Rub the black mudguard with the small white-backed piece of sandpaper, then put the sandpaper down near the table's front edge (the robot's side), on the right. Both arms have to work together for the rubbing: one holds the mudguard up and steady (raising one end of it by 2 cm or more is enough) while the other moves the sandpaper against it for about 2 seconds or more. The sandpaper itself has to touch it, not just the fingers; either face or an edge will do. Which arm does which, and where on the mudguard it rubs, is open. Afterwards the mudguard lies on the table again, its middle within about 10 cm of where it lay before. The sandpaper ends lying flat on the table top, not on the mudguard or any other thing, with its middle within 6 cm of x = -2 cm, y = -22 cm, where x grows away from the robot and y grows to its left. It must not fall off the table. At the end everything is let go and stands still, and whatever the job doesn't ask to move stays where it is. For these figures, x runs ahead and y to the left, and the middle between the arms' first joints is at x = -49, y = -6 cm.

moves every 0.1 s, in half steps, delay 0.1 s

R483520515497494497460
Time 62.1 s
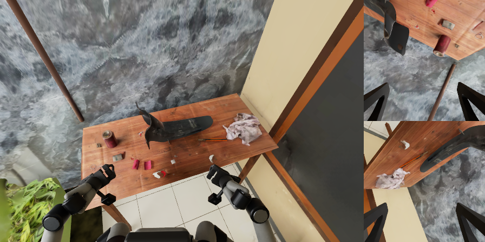C549 R544692346496564577413461528089e583718254 L415689343500560580419547465089e386719248

R470540531492488493460
R470540526492490493470
R470536526494490493490e510492528
R467542534492488493500e513486531
R461548538493486491500
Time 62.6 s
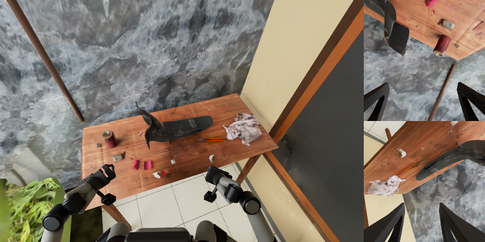C549 R538701352492569572409466523045e585715259 L415689343500560580419547465089e386719248

R472528525497490492500
R472536525494490493500
R467542534492488493500
R458554539491484490500
R469536524494488493500
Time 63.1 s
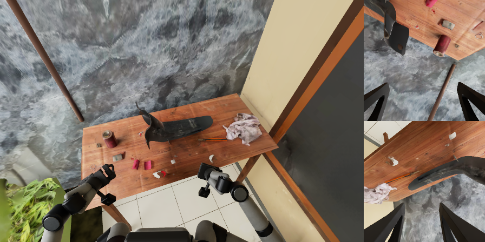C549 R530711360489573568405473514045e588709267 L415689343500560580419547465089e386719248

R471534523494490493500
R467542532492488493500
R458554539489484489500
R473534528494490493500
R475532529494492493500
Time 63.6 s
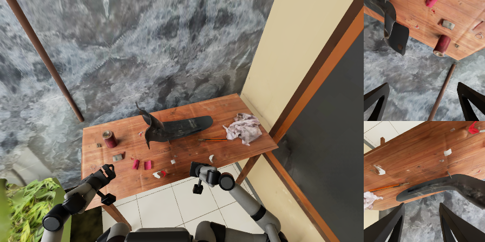C549 R520721366487578561402481503045e590699278 L415689343500560580419547465089e386719248

R470542535494490493500
R462552541491486490500
R474536526494490493500
R475532529494490493500
R470542537494488493500
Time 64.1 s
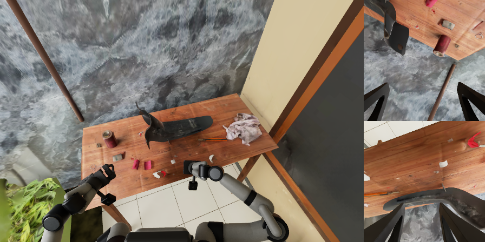C549 R513730373485582555401486494045e588690291 L415689343500560580419547465089e386719248

R461552542491486490500
R472538525494490493500
R473536528494490493500
R470544537492490493500e457452562
R461554542491486490500e440442577
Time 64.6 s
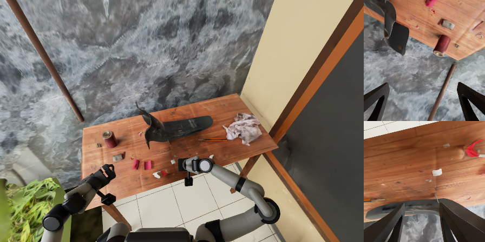C549 R505740380484586548402490485045e581682304 L415689343500560580419547465089e386719248

R472530527497488492500
R471522534499490493500
R471536538495488491500
R467546538493486491500e428468559
R474546522492488493500e440476547
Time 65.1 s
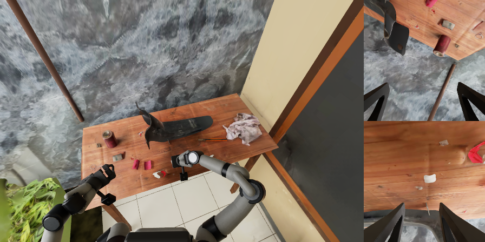C549 R497750388485590541403495475045e568674318 L415689343500560580419547465089e386719248

R478530521497492492500
R479512526500494494500
R485516522500494496500
R488520513497494497500
R493516512
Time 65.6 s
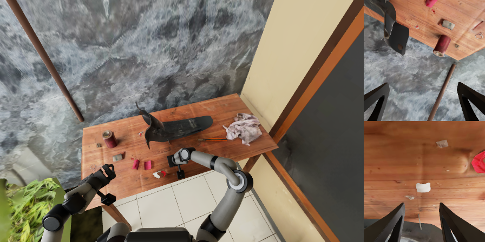C549 R491756392487592537405499469045e558671326 L415689343500560580419547465089e386719248

R493512512499496497500
R495512511
R495512513499496497500
R497514512
R498510510
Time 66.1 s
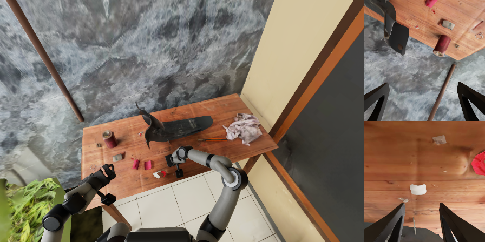C549 R489759394486593535406499466045e554672328 L415689343500560580419547465089e386719248

R502506505
R504502506
R506500507
R506500507
R506500507
R504502506
R506500507
R504500506
R502500505
R502500505
R503500503
R503502503
R503500503
R503500503
R503500503
R503502503
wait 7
R501506503
R501512503
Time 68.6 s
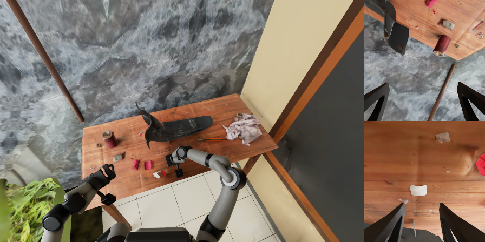C549 R489760395487593535406500465045e553673329 L415689343500560580419547465089e386719248

R502512501
R500510500
R500510504
R500510504
R501512503
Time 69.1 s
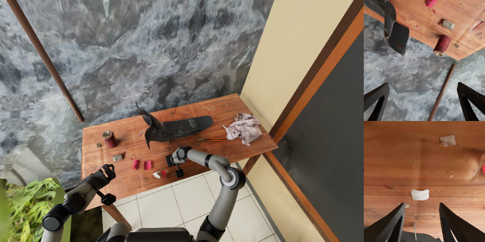C549 R490763396487593535406500465045e552674330 L415689343500560580419547465089e386719248

R499512502
R500508504
R501510503
R500512504
R501510503
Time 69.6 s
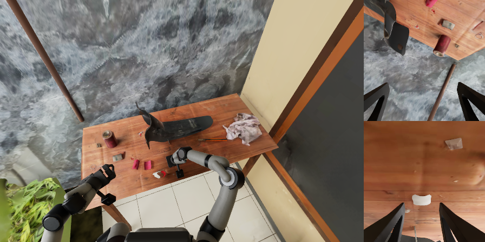C549 R490765397487593535406500465045e552676330 L415689343500560580419547465089e386719248

R499510502
R497506503
R497508501
R497506501
R499506502
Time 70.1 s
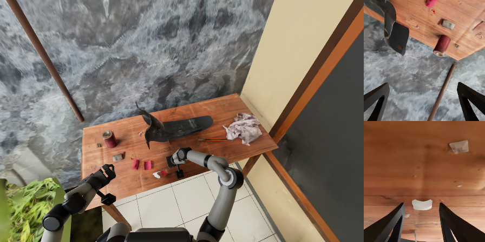C549 R490767397487593535406500465045e551677331 L415689343500560580419547465089e386719248

R499506502
R499506502
R499506502
R500500500
R500500500
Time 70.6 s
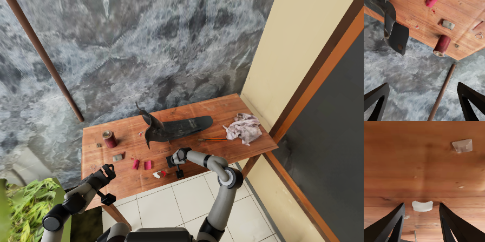C549 R490768398487593535406500465045e551677331 L415689343500560580419547465089e386719248

hold
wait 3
R500500500500500500474
R500500500500500500474
R499500497500500500485
R499500497500500500495
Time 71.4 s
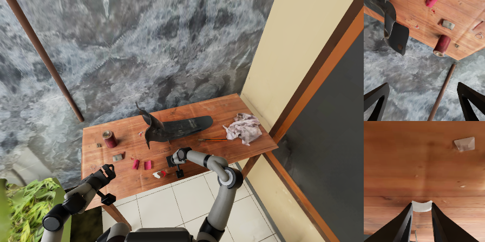C549 R490768398487593535406500465025e551677331 L415689343500560580419547465089e386719248

R499500497500500500495
R498500499500500500495
R498480499500500500505 L514510523501502503461
R498462499 L531522545500504504461
R504450500 L545530559500506506474
R511446505 L545526559501506509494e476474542
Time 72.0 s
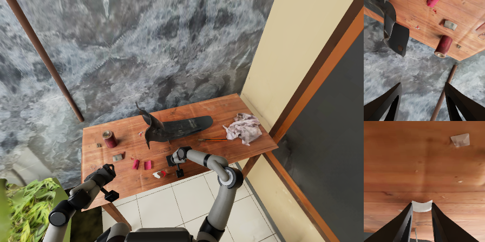C549 R490765398487593535406500466025e551676331 L418692348500560580418546465052e384718250

R514448502 L543524559501506507500e477470545
R507466499 L532514539502504505500
R524478505504500502500 L530512538502504505500
R540486508506500502500 L533520550502504505500
R554484511507500503500 L545530559499508508500
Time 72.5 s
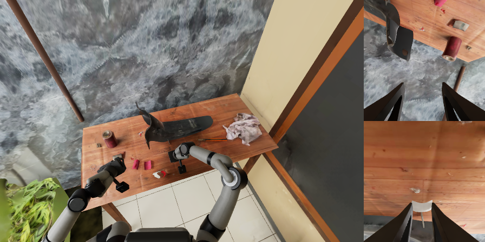C549 R494755400487592537406500466025e554672328 L426697360499560580415542468049e380711258

R538490507 L534520538500506506500
R538492507503500503500 L533516540502504505500
R548494509506498502500 L536518549502504505500
R564492513507500503500 L546532558499508508500
R543494507 L532520539500506504500
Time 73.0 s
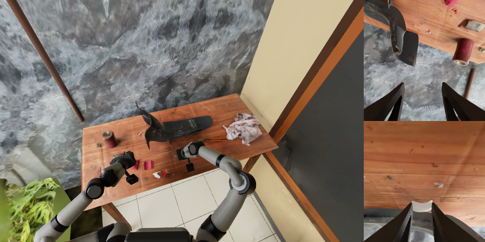C549 R506753404485589542406500466025e561673324 L435703372500560580412538472049e377701269

R536494506503500503500 L526514541501504503500
R546496510506500502500e518492483 L531518552502502505500
R556494512506502502500e520492482 L536526556500504506500
R539492510506500502500 L532522539500506504500
R524484510506498502500 L521516533
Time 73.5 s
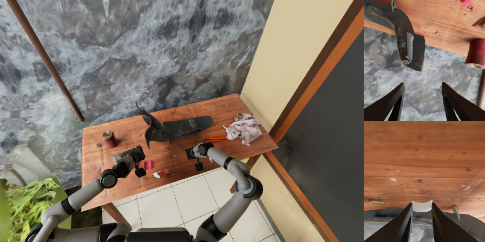C549 R518753406484588545406500467025e567673320 L443707383500559581409534475049e377690281

R525490508504500502500 L518514529501502503500
R524494505 L516514528
R521494507504500502500e502486494 L514512523
R519492506e500484496 L509510519499500502500
R510490506 L507510516
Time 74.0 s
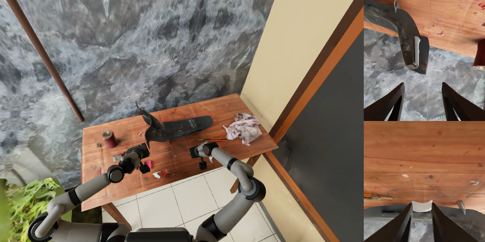C549 R524752408483586547405500468025e569673319 L447710389500559581408532477049e379685288

R502492501502498501500 L507506516
R508496501 L507506516
R510496502504500502500 L507506516502502501500
R507496503 L504508512
R504498500e498490499 L501506507
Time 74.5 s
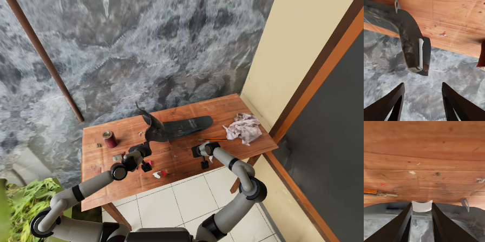C549 R526751409483585549406500467025e569672318 L449711392500559581408531477049e381683291

Re495488502 L500502504
R496496498 L498502504
R490496498 L498500504
R492496499 L498500504
R493498497 L498500504
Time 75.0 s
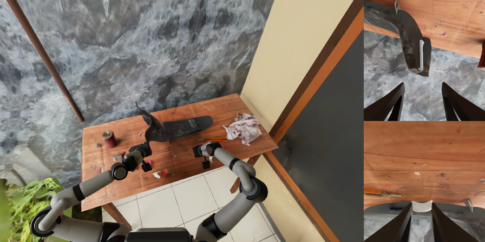C549 R528751409483585550405500468025e569671318 L449711393500559581407531478049e381683292

R493498497 L498500504
R493496497 L498500504
R494496500
R494496500
R494498498
R494498498
R494498498
R494498498
R494498498
R494498498
R494498498
R496498500
R496496500
R497496501
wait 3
L502516512
L505530524
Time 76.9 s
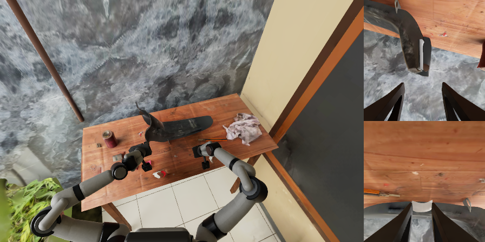C549 R527751409483585550405500468025e569671318 L449711393500558581408531478049e381683293

L507548540
L508550549498500499500
L506534533
L505530530e519474532
L506532544e525466538
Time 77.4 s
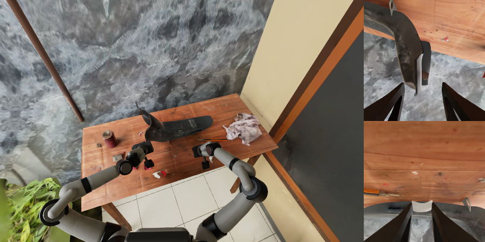C549 R527751409483585550405500468025e569671318 L449721403500559581408532476049e385682300

L504526543
L510506532
Re495490502 L505504515501500503460
Re495490502 L502502505499500502460e508486507
L501504498499500502464e504488502
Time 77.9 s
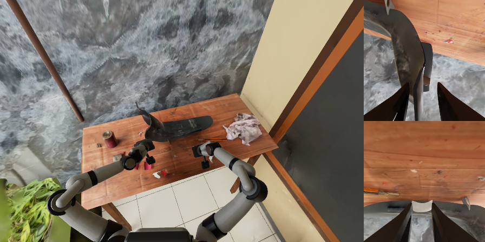C549 R527750409482585550405500467025e569670318 L450726410500559581408531477026e389678306

R500508496 L499500497500500500484
R502508496 L502496496500500500487
R502506496 L502498496500500500487
R501504498 L502498496500500500487
R497506507502500501500 L510488496498500504490
R491508516506500500500 L518476492497498507490
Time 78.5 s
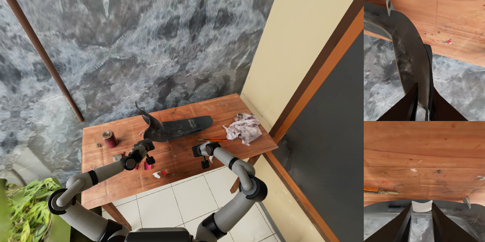C549 R526750409482585550406500467025e568670318 L450727410499559581408531477014e390677307

R482508527510498502500 L534456486495496511490
R481508535512500503500 L546446482494494515490e538440518
R480506539514500503500 L558446474496490516490e545438521
R480508537512500503500 L563452468496490516490
R483510536512500503500 L565458464497488514490
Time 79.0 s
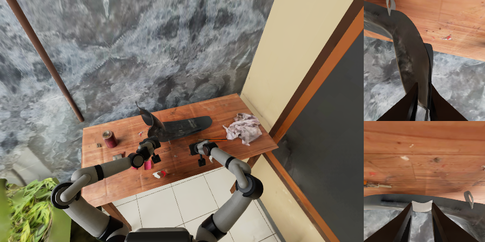C549 R522751416479579557406499467025e566672321 L458718407489562578408523469014e396667310

R481506535512498503500 L559462466495490511490
R482508529510498502500 L554468468495492511490
R486506524508500501500 L541472474496492509490
R490506520506500500500 L536478476497494507490e527490513
R496502516 L523484481498496506490e514502508
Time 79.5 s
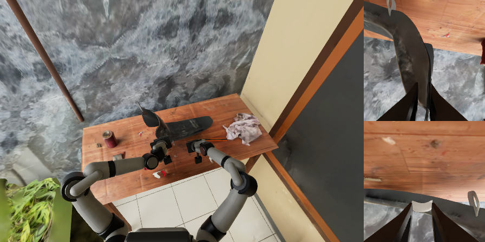C549 R517752423477574563406499467025e563676325 L470710401478563575409516461013e406660314

R497502514504500500500 L517488485498496506490
R495500513 L515490489498496504490
R495502513504500500500e488498508 L517490485498496506490
R497502512504500500500 L514492486496496505490
R499506508 L514490486496496505490
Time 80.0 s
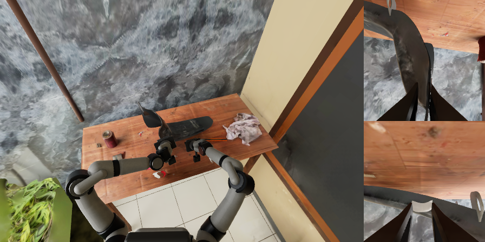C549 R515753426476572566406500466025e561677326 L474708399475563574410514458013e410659316

R499502508504500502500 L512490486496496505490e509500504
R499500513 L513492484498498506490e509500504
R501504507 L507494488
R503504503 L503498493
R504502502 L503498493
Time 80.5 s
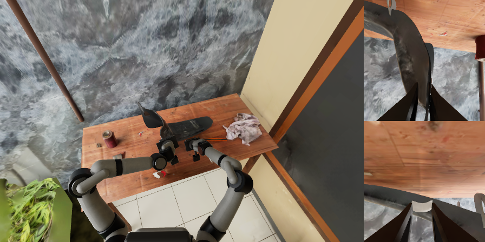C549 R514752427476570567406500466025e560677327 L476706397472563573411512456013e412658317

R503502503 L503498493
L503498493
L502498494
R504502502 L502500496
R504502502
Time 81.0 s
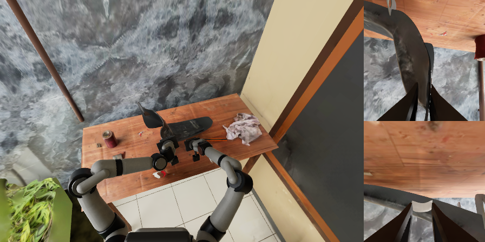C549 R514753428476570567406500466025e560677327 L477706397472563572411511456013e412658317

L502502496
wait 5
R496500505
R492500510
R487502510
R484504507
R484504507
R485502509
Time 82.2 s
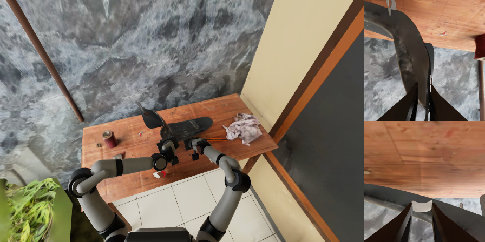C549 R513753430477570568406501467025e558678329 L477706397472563572411511456013e412658317

R490500504
R488502504
R490502504
R488504508
R500500500
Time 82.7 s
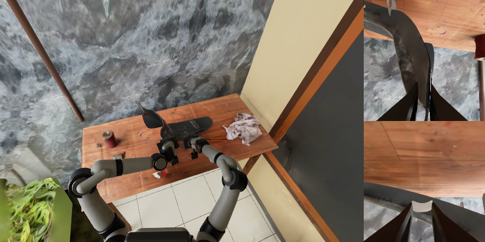C549 R512753432476570568406500467025e555679330 L477706397472563572411511456013e412658317

R500500500
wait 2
R483496493
R468492489
R450486475
R433480462
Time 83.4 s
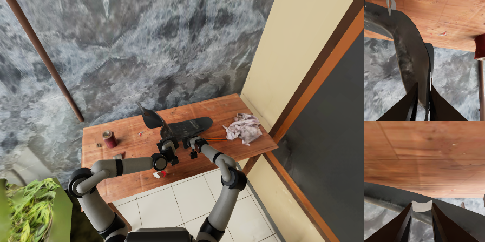C549 R511753432479570568405501469025e555679330 L477706397472563572411511456013e412658317

R431480463501494503500
R439482469500494504500
R467494484498494504500 L504500502
R492502499 L504500502
R521510517 L504500502
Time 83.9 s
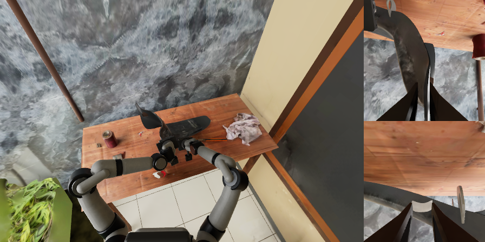C549 R503750427477570568405500468025e555676329 L476706396470563572411510455014e412658317

R542518530 L504500502
R549518533 L504500502
R549516529502506496500
R526504511502506494500 L500494500
R510498496502506494500 L500494500
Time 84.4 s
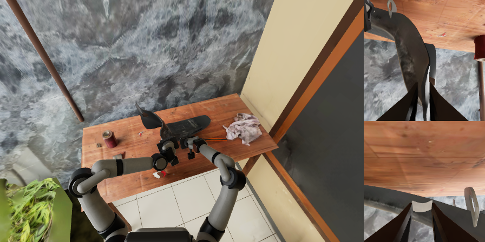C549 R506752431472570566407497464025e554678331 L477707397471563572411510456014e412658317

R487488479502504494500 L500494500
R463480470 L500494500
R452478474 L500492500
R461482484 L500494500
R489494500 L500494500
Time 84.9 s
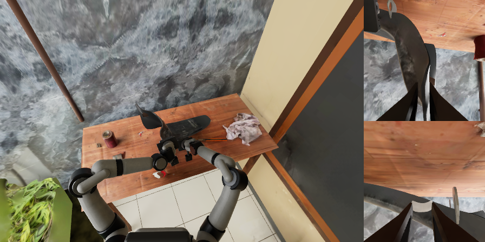C549 R502751427477570567406501467025e555676330 L477707397471563572411510456014e412658317

R503498510 L500494500
R528508522 L500494500
R544514535 L500494500
R552514537 L500494500
R554514531502506496500 L500494500
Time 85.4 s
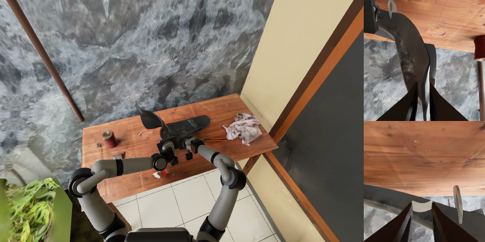C549 R503752429472570565407497463025e554677330 L477707397471563572411510456014e412658317

R535504514502508494500 L500492500
R517496501504508495500 L499492502
R485484483504506495500 L499492502
R462474471 L499492502
R450474473 L499492502
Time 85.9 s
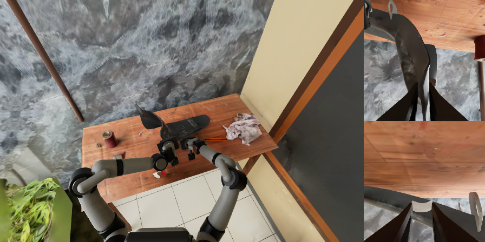C549 R506753429477570567406500467025e555678330 L477707396471563572411510456014e412658317

R461482484 L499492502
R488496502 L499492502
R504500512 L499494502
R518508518 L501494503
R526508521 L502494501
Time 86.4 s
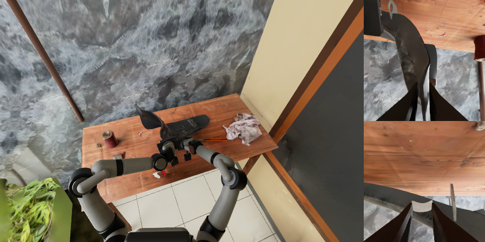C549 R501750428475570567406499466025e554676330 L477707396471564572411510456014e412658317

R532508522 L502494501
R537508522 L501494503
R534506518 L501494503
R531506515 L499494502
R529506514 L499494502
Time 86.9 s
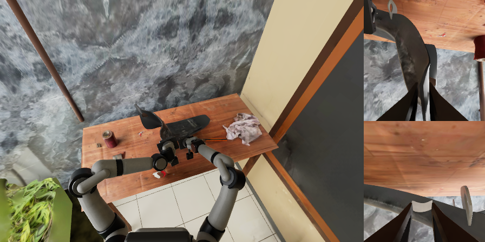C549 R504752430474570566406498465025e553678331 L477707396471564572411510456014e412658317

R531508515 L502494501
R533508516 L502494501
R531508513 L501494503
R529506510502504496500 L501494503
R523504507 L502494501
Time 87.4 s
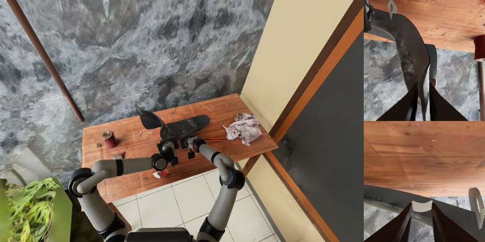C549 R506753432473570566407498464025e553679331 L477707396471564572411510456014e412658317

R516502504 L499494502
R508498506 L501494503
R500500500500500500500 L502494501
L502494501
L499494502
L501494503
L502494501
L502494501
L501494503
L501494503
L499494502
L499494502
L502494501
L502494501
L501494503
L501494503
L501494503
L499494502
L499494502
L502494501
L502494501
L502494501
L501494503
L501494503
L501494503
L500496500
L500496500
L501496503
L501496503
L499496502
L500496500
R512498481 L499496502
R525494465 L501496503
R532496444496500498500 L493500508502502496490
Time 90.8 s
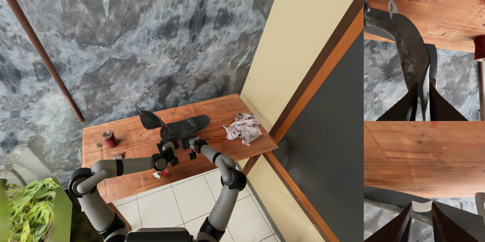C549 R510754430475571566406499465025e555679330 L477707396471564572411510456014e412658317

R533492440493498497500 L481506514502504496490
R523494455493498497500 L481508514
R517502453489498495500 L474516522503508497490
R512512438482494491500 L465520527504510495490
R511514437481494492500 L463518526502508494490
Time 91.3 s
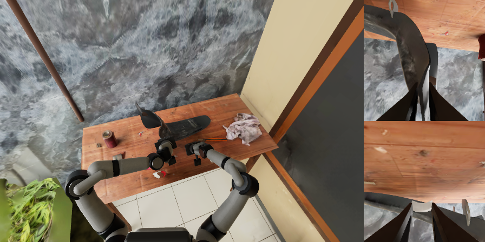C549 R515754417476576560407499463025e564674323 L474707399476563574409512461014e408660316

R512510440481494492500 L456524529502510494490
R512510434480494490500 L449530535504516495490
R510512439481494492500 L450528533503514493490
R510510439483496493500 L448530531501512492490
R511510437481496492500 L452530532502514494490
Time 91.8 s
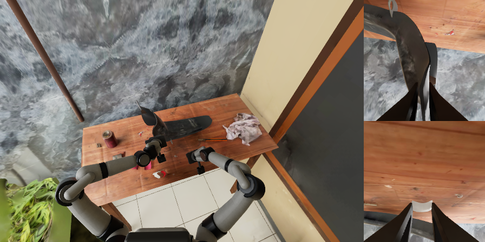C549 R518758401479586546409501458025e567669319 L463713406488562578406517471014e399667312

R508512438481494492500 L456528529502514494490
R503504467491498496500 L470518520502506494490
R501512477492498499500 L476522512502502494490e490504494
R502522479492498499500 L477526510502502494490e492502494
R504526476492498499500e506514500 L477524508502502494490
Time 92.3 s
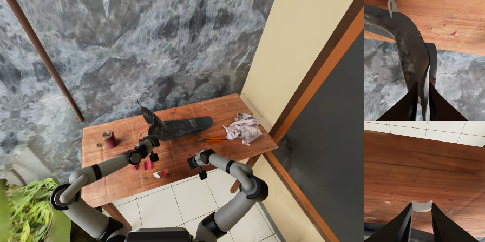C549 R520760392483591537410501455025e568667317 L456718410497561579405522479014e394671309

R499524476494498500500e506514500 L480518507504502495490
R499524482 L483518504
R498518495 L486518503502500494490e495500496
R499518497 L488516502e497496497
R499518497 L491514501502498496490
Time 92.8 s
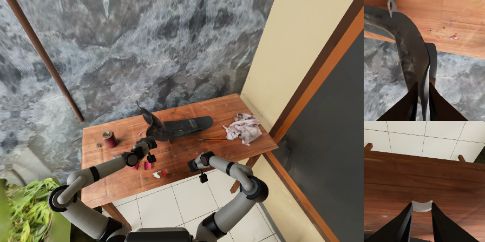C549 R521765388483593533411499455025e569669317 L453722411500560580405525481014e392672308

R499518497 L490516498
R498514499 L491514501502498496490
R498508499 L492510503
L492508503
L492506503
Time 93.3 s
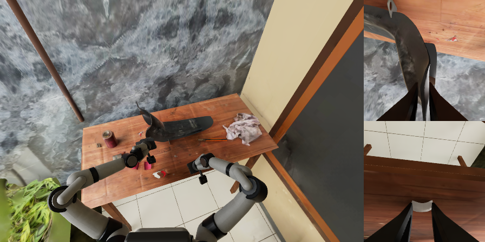C549 R520767388482593532411499454025e569671318 L453723410501560580405527481014e391673307

L492506503
L494506504
L494506504
L495504502
L495504502
L495504502
L495504502
L495504502
L495502502
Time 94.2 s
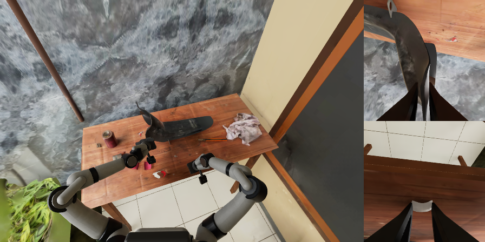C549 R520767388483593533411499455025e569671318 L453724410501559581406527481014e391673307

L497502501
L497500501
hold
R500500500500500500514 L497500501500500500514
R500500500500500500510
R500498500500500500516 L497500501500500500507
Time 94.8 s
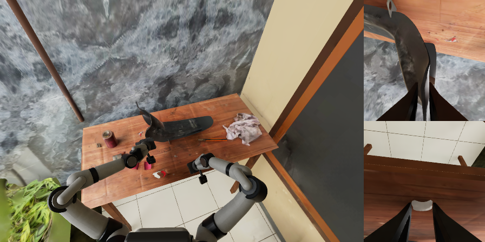C549 R520767388483593533411499455031e569671318 L452724411501559581406527481019e391673307

R500498500500500500509
R500486500500500500506 L500502500498500499526
R500476500 L500502500498500499529e506486502
R503454493 L497486490498500499519e497482490
R507438483 L498466480
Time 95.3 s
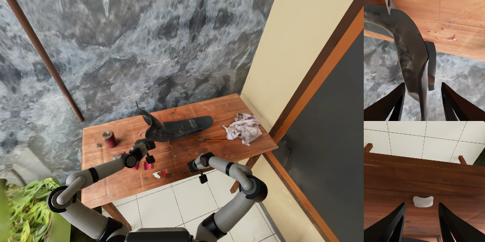C549 R521765388483593533411500454043e569669317 L451724411501559581406527481048e390672306

R508414475 L496440464
R511404472 L488422456
R509402473 L488414456
R508408475 L487418458e473514454
R503448482 L494454474e485516474
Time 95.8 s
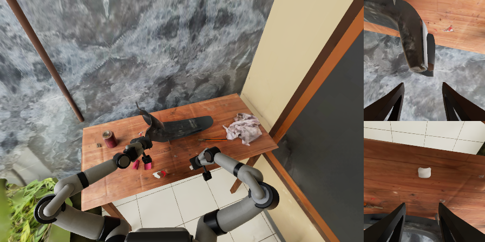C549 R524744384484593534411501455043e573661308 L449708403501559581406528481050e386670298

R497480490e511506489 L498486488
R497502492e507512499 L497516497
R497504492 L499512497
R496500494 L500512496
R496500494 L500512496
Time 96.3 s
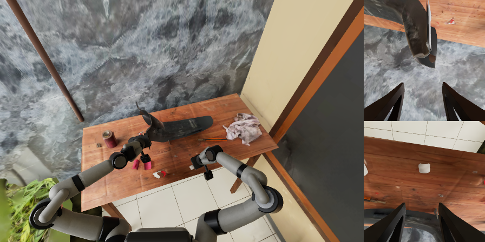C549 R524740382484593534411501454043e575660305 L449702401502557582406528483050e384671295

R496500494 L500512496
R496498494 L499512497
R498498495 L499512497
R498500495 L499510497
R498500495 L499508497
R496500494 L499508497
R496500494 L499508497
R498500495 L499508497
R498500495 L499506497
R496500494 L501504498
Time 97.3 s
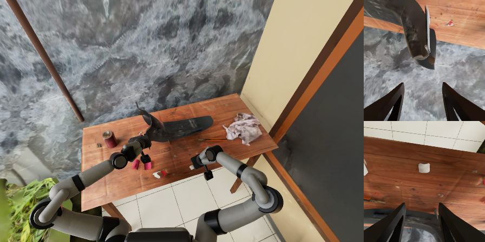C549 R524740382484593534411501455043e575660305 L449703400502558581406528482050e384671295

R496500494
R498500495
R498500495
R498500495
R496500494
R496500494
R497500497
hold
R497498497
R498500495
R498500495
R498500495
R497500497
R497500497
R497500497
R497500497
R497500497
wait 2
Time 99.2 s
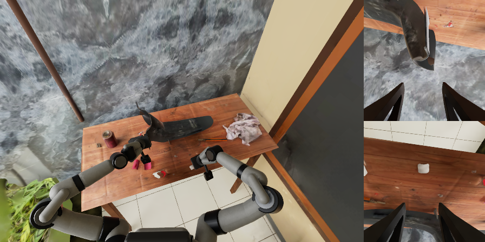C549 R524740382483593533411500455043e575661305 L449704400501559581406528482050e384671295

done
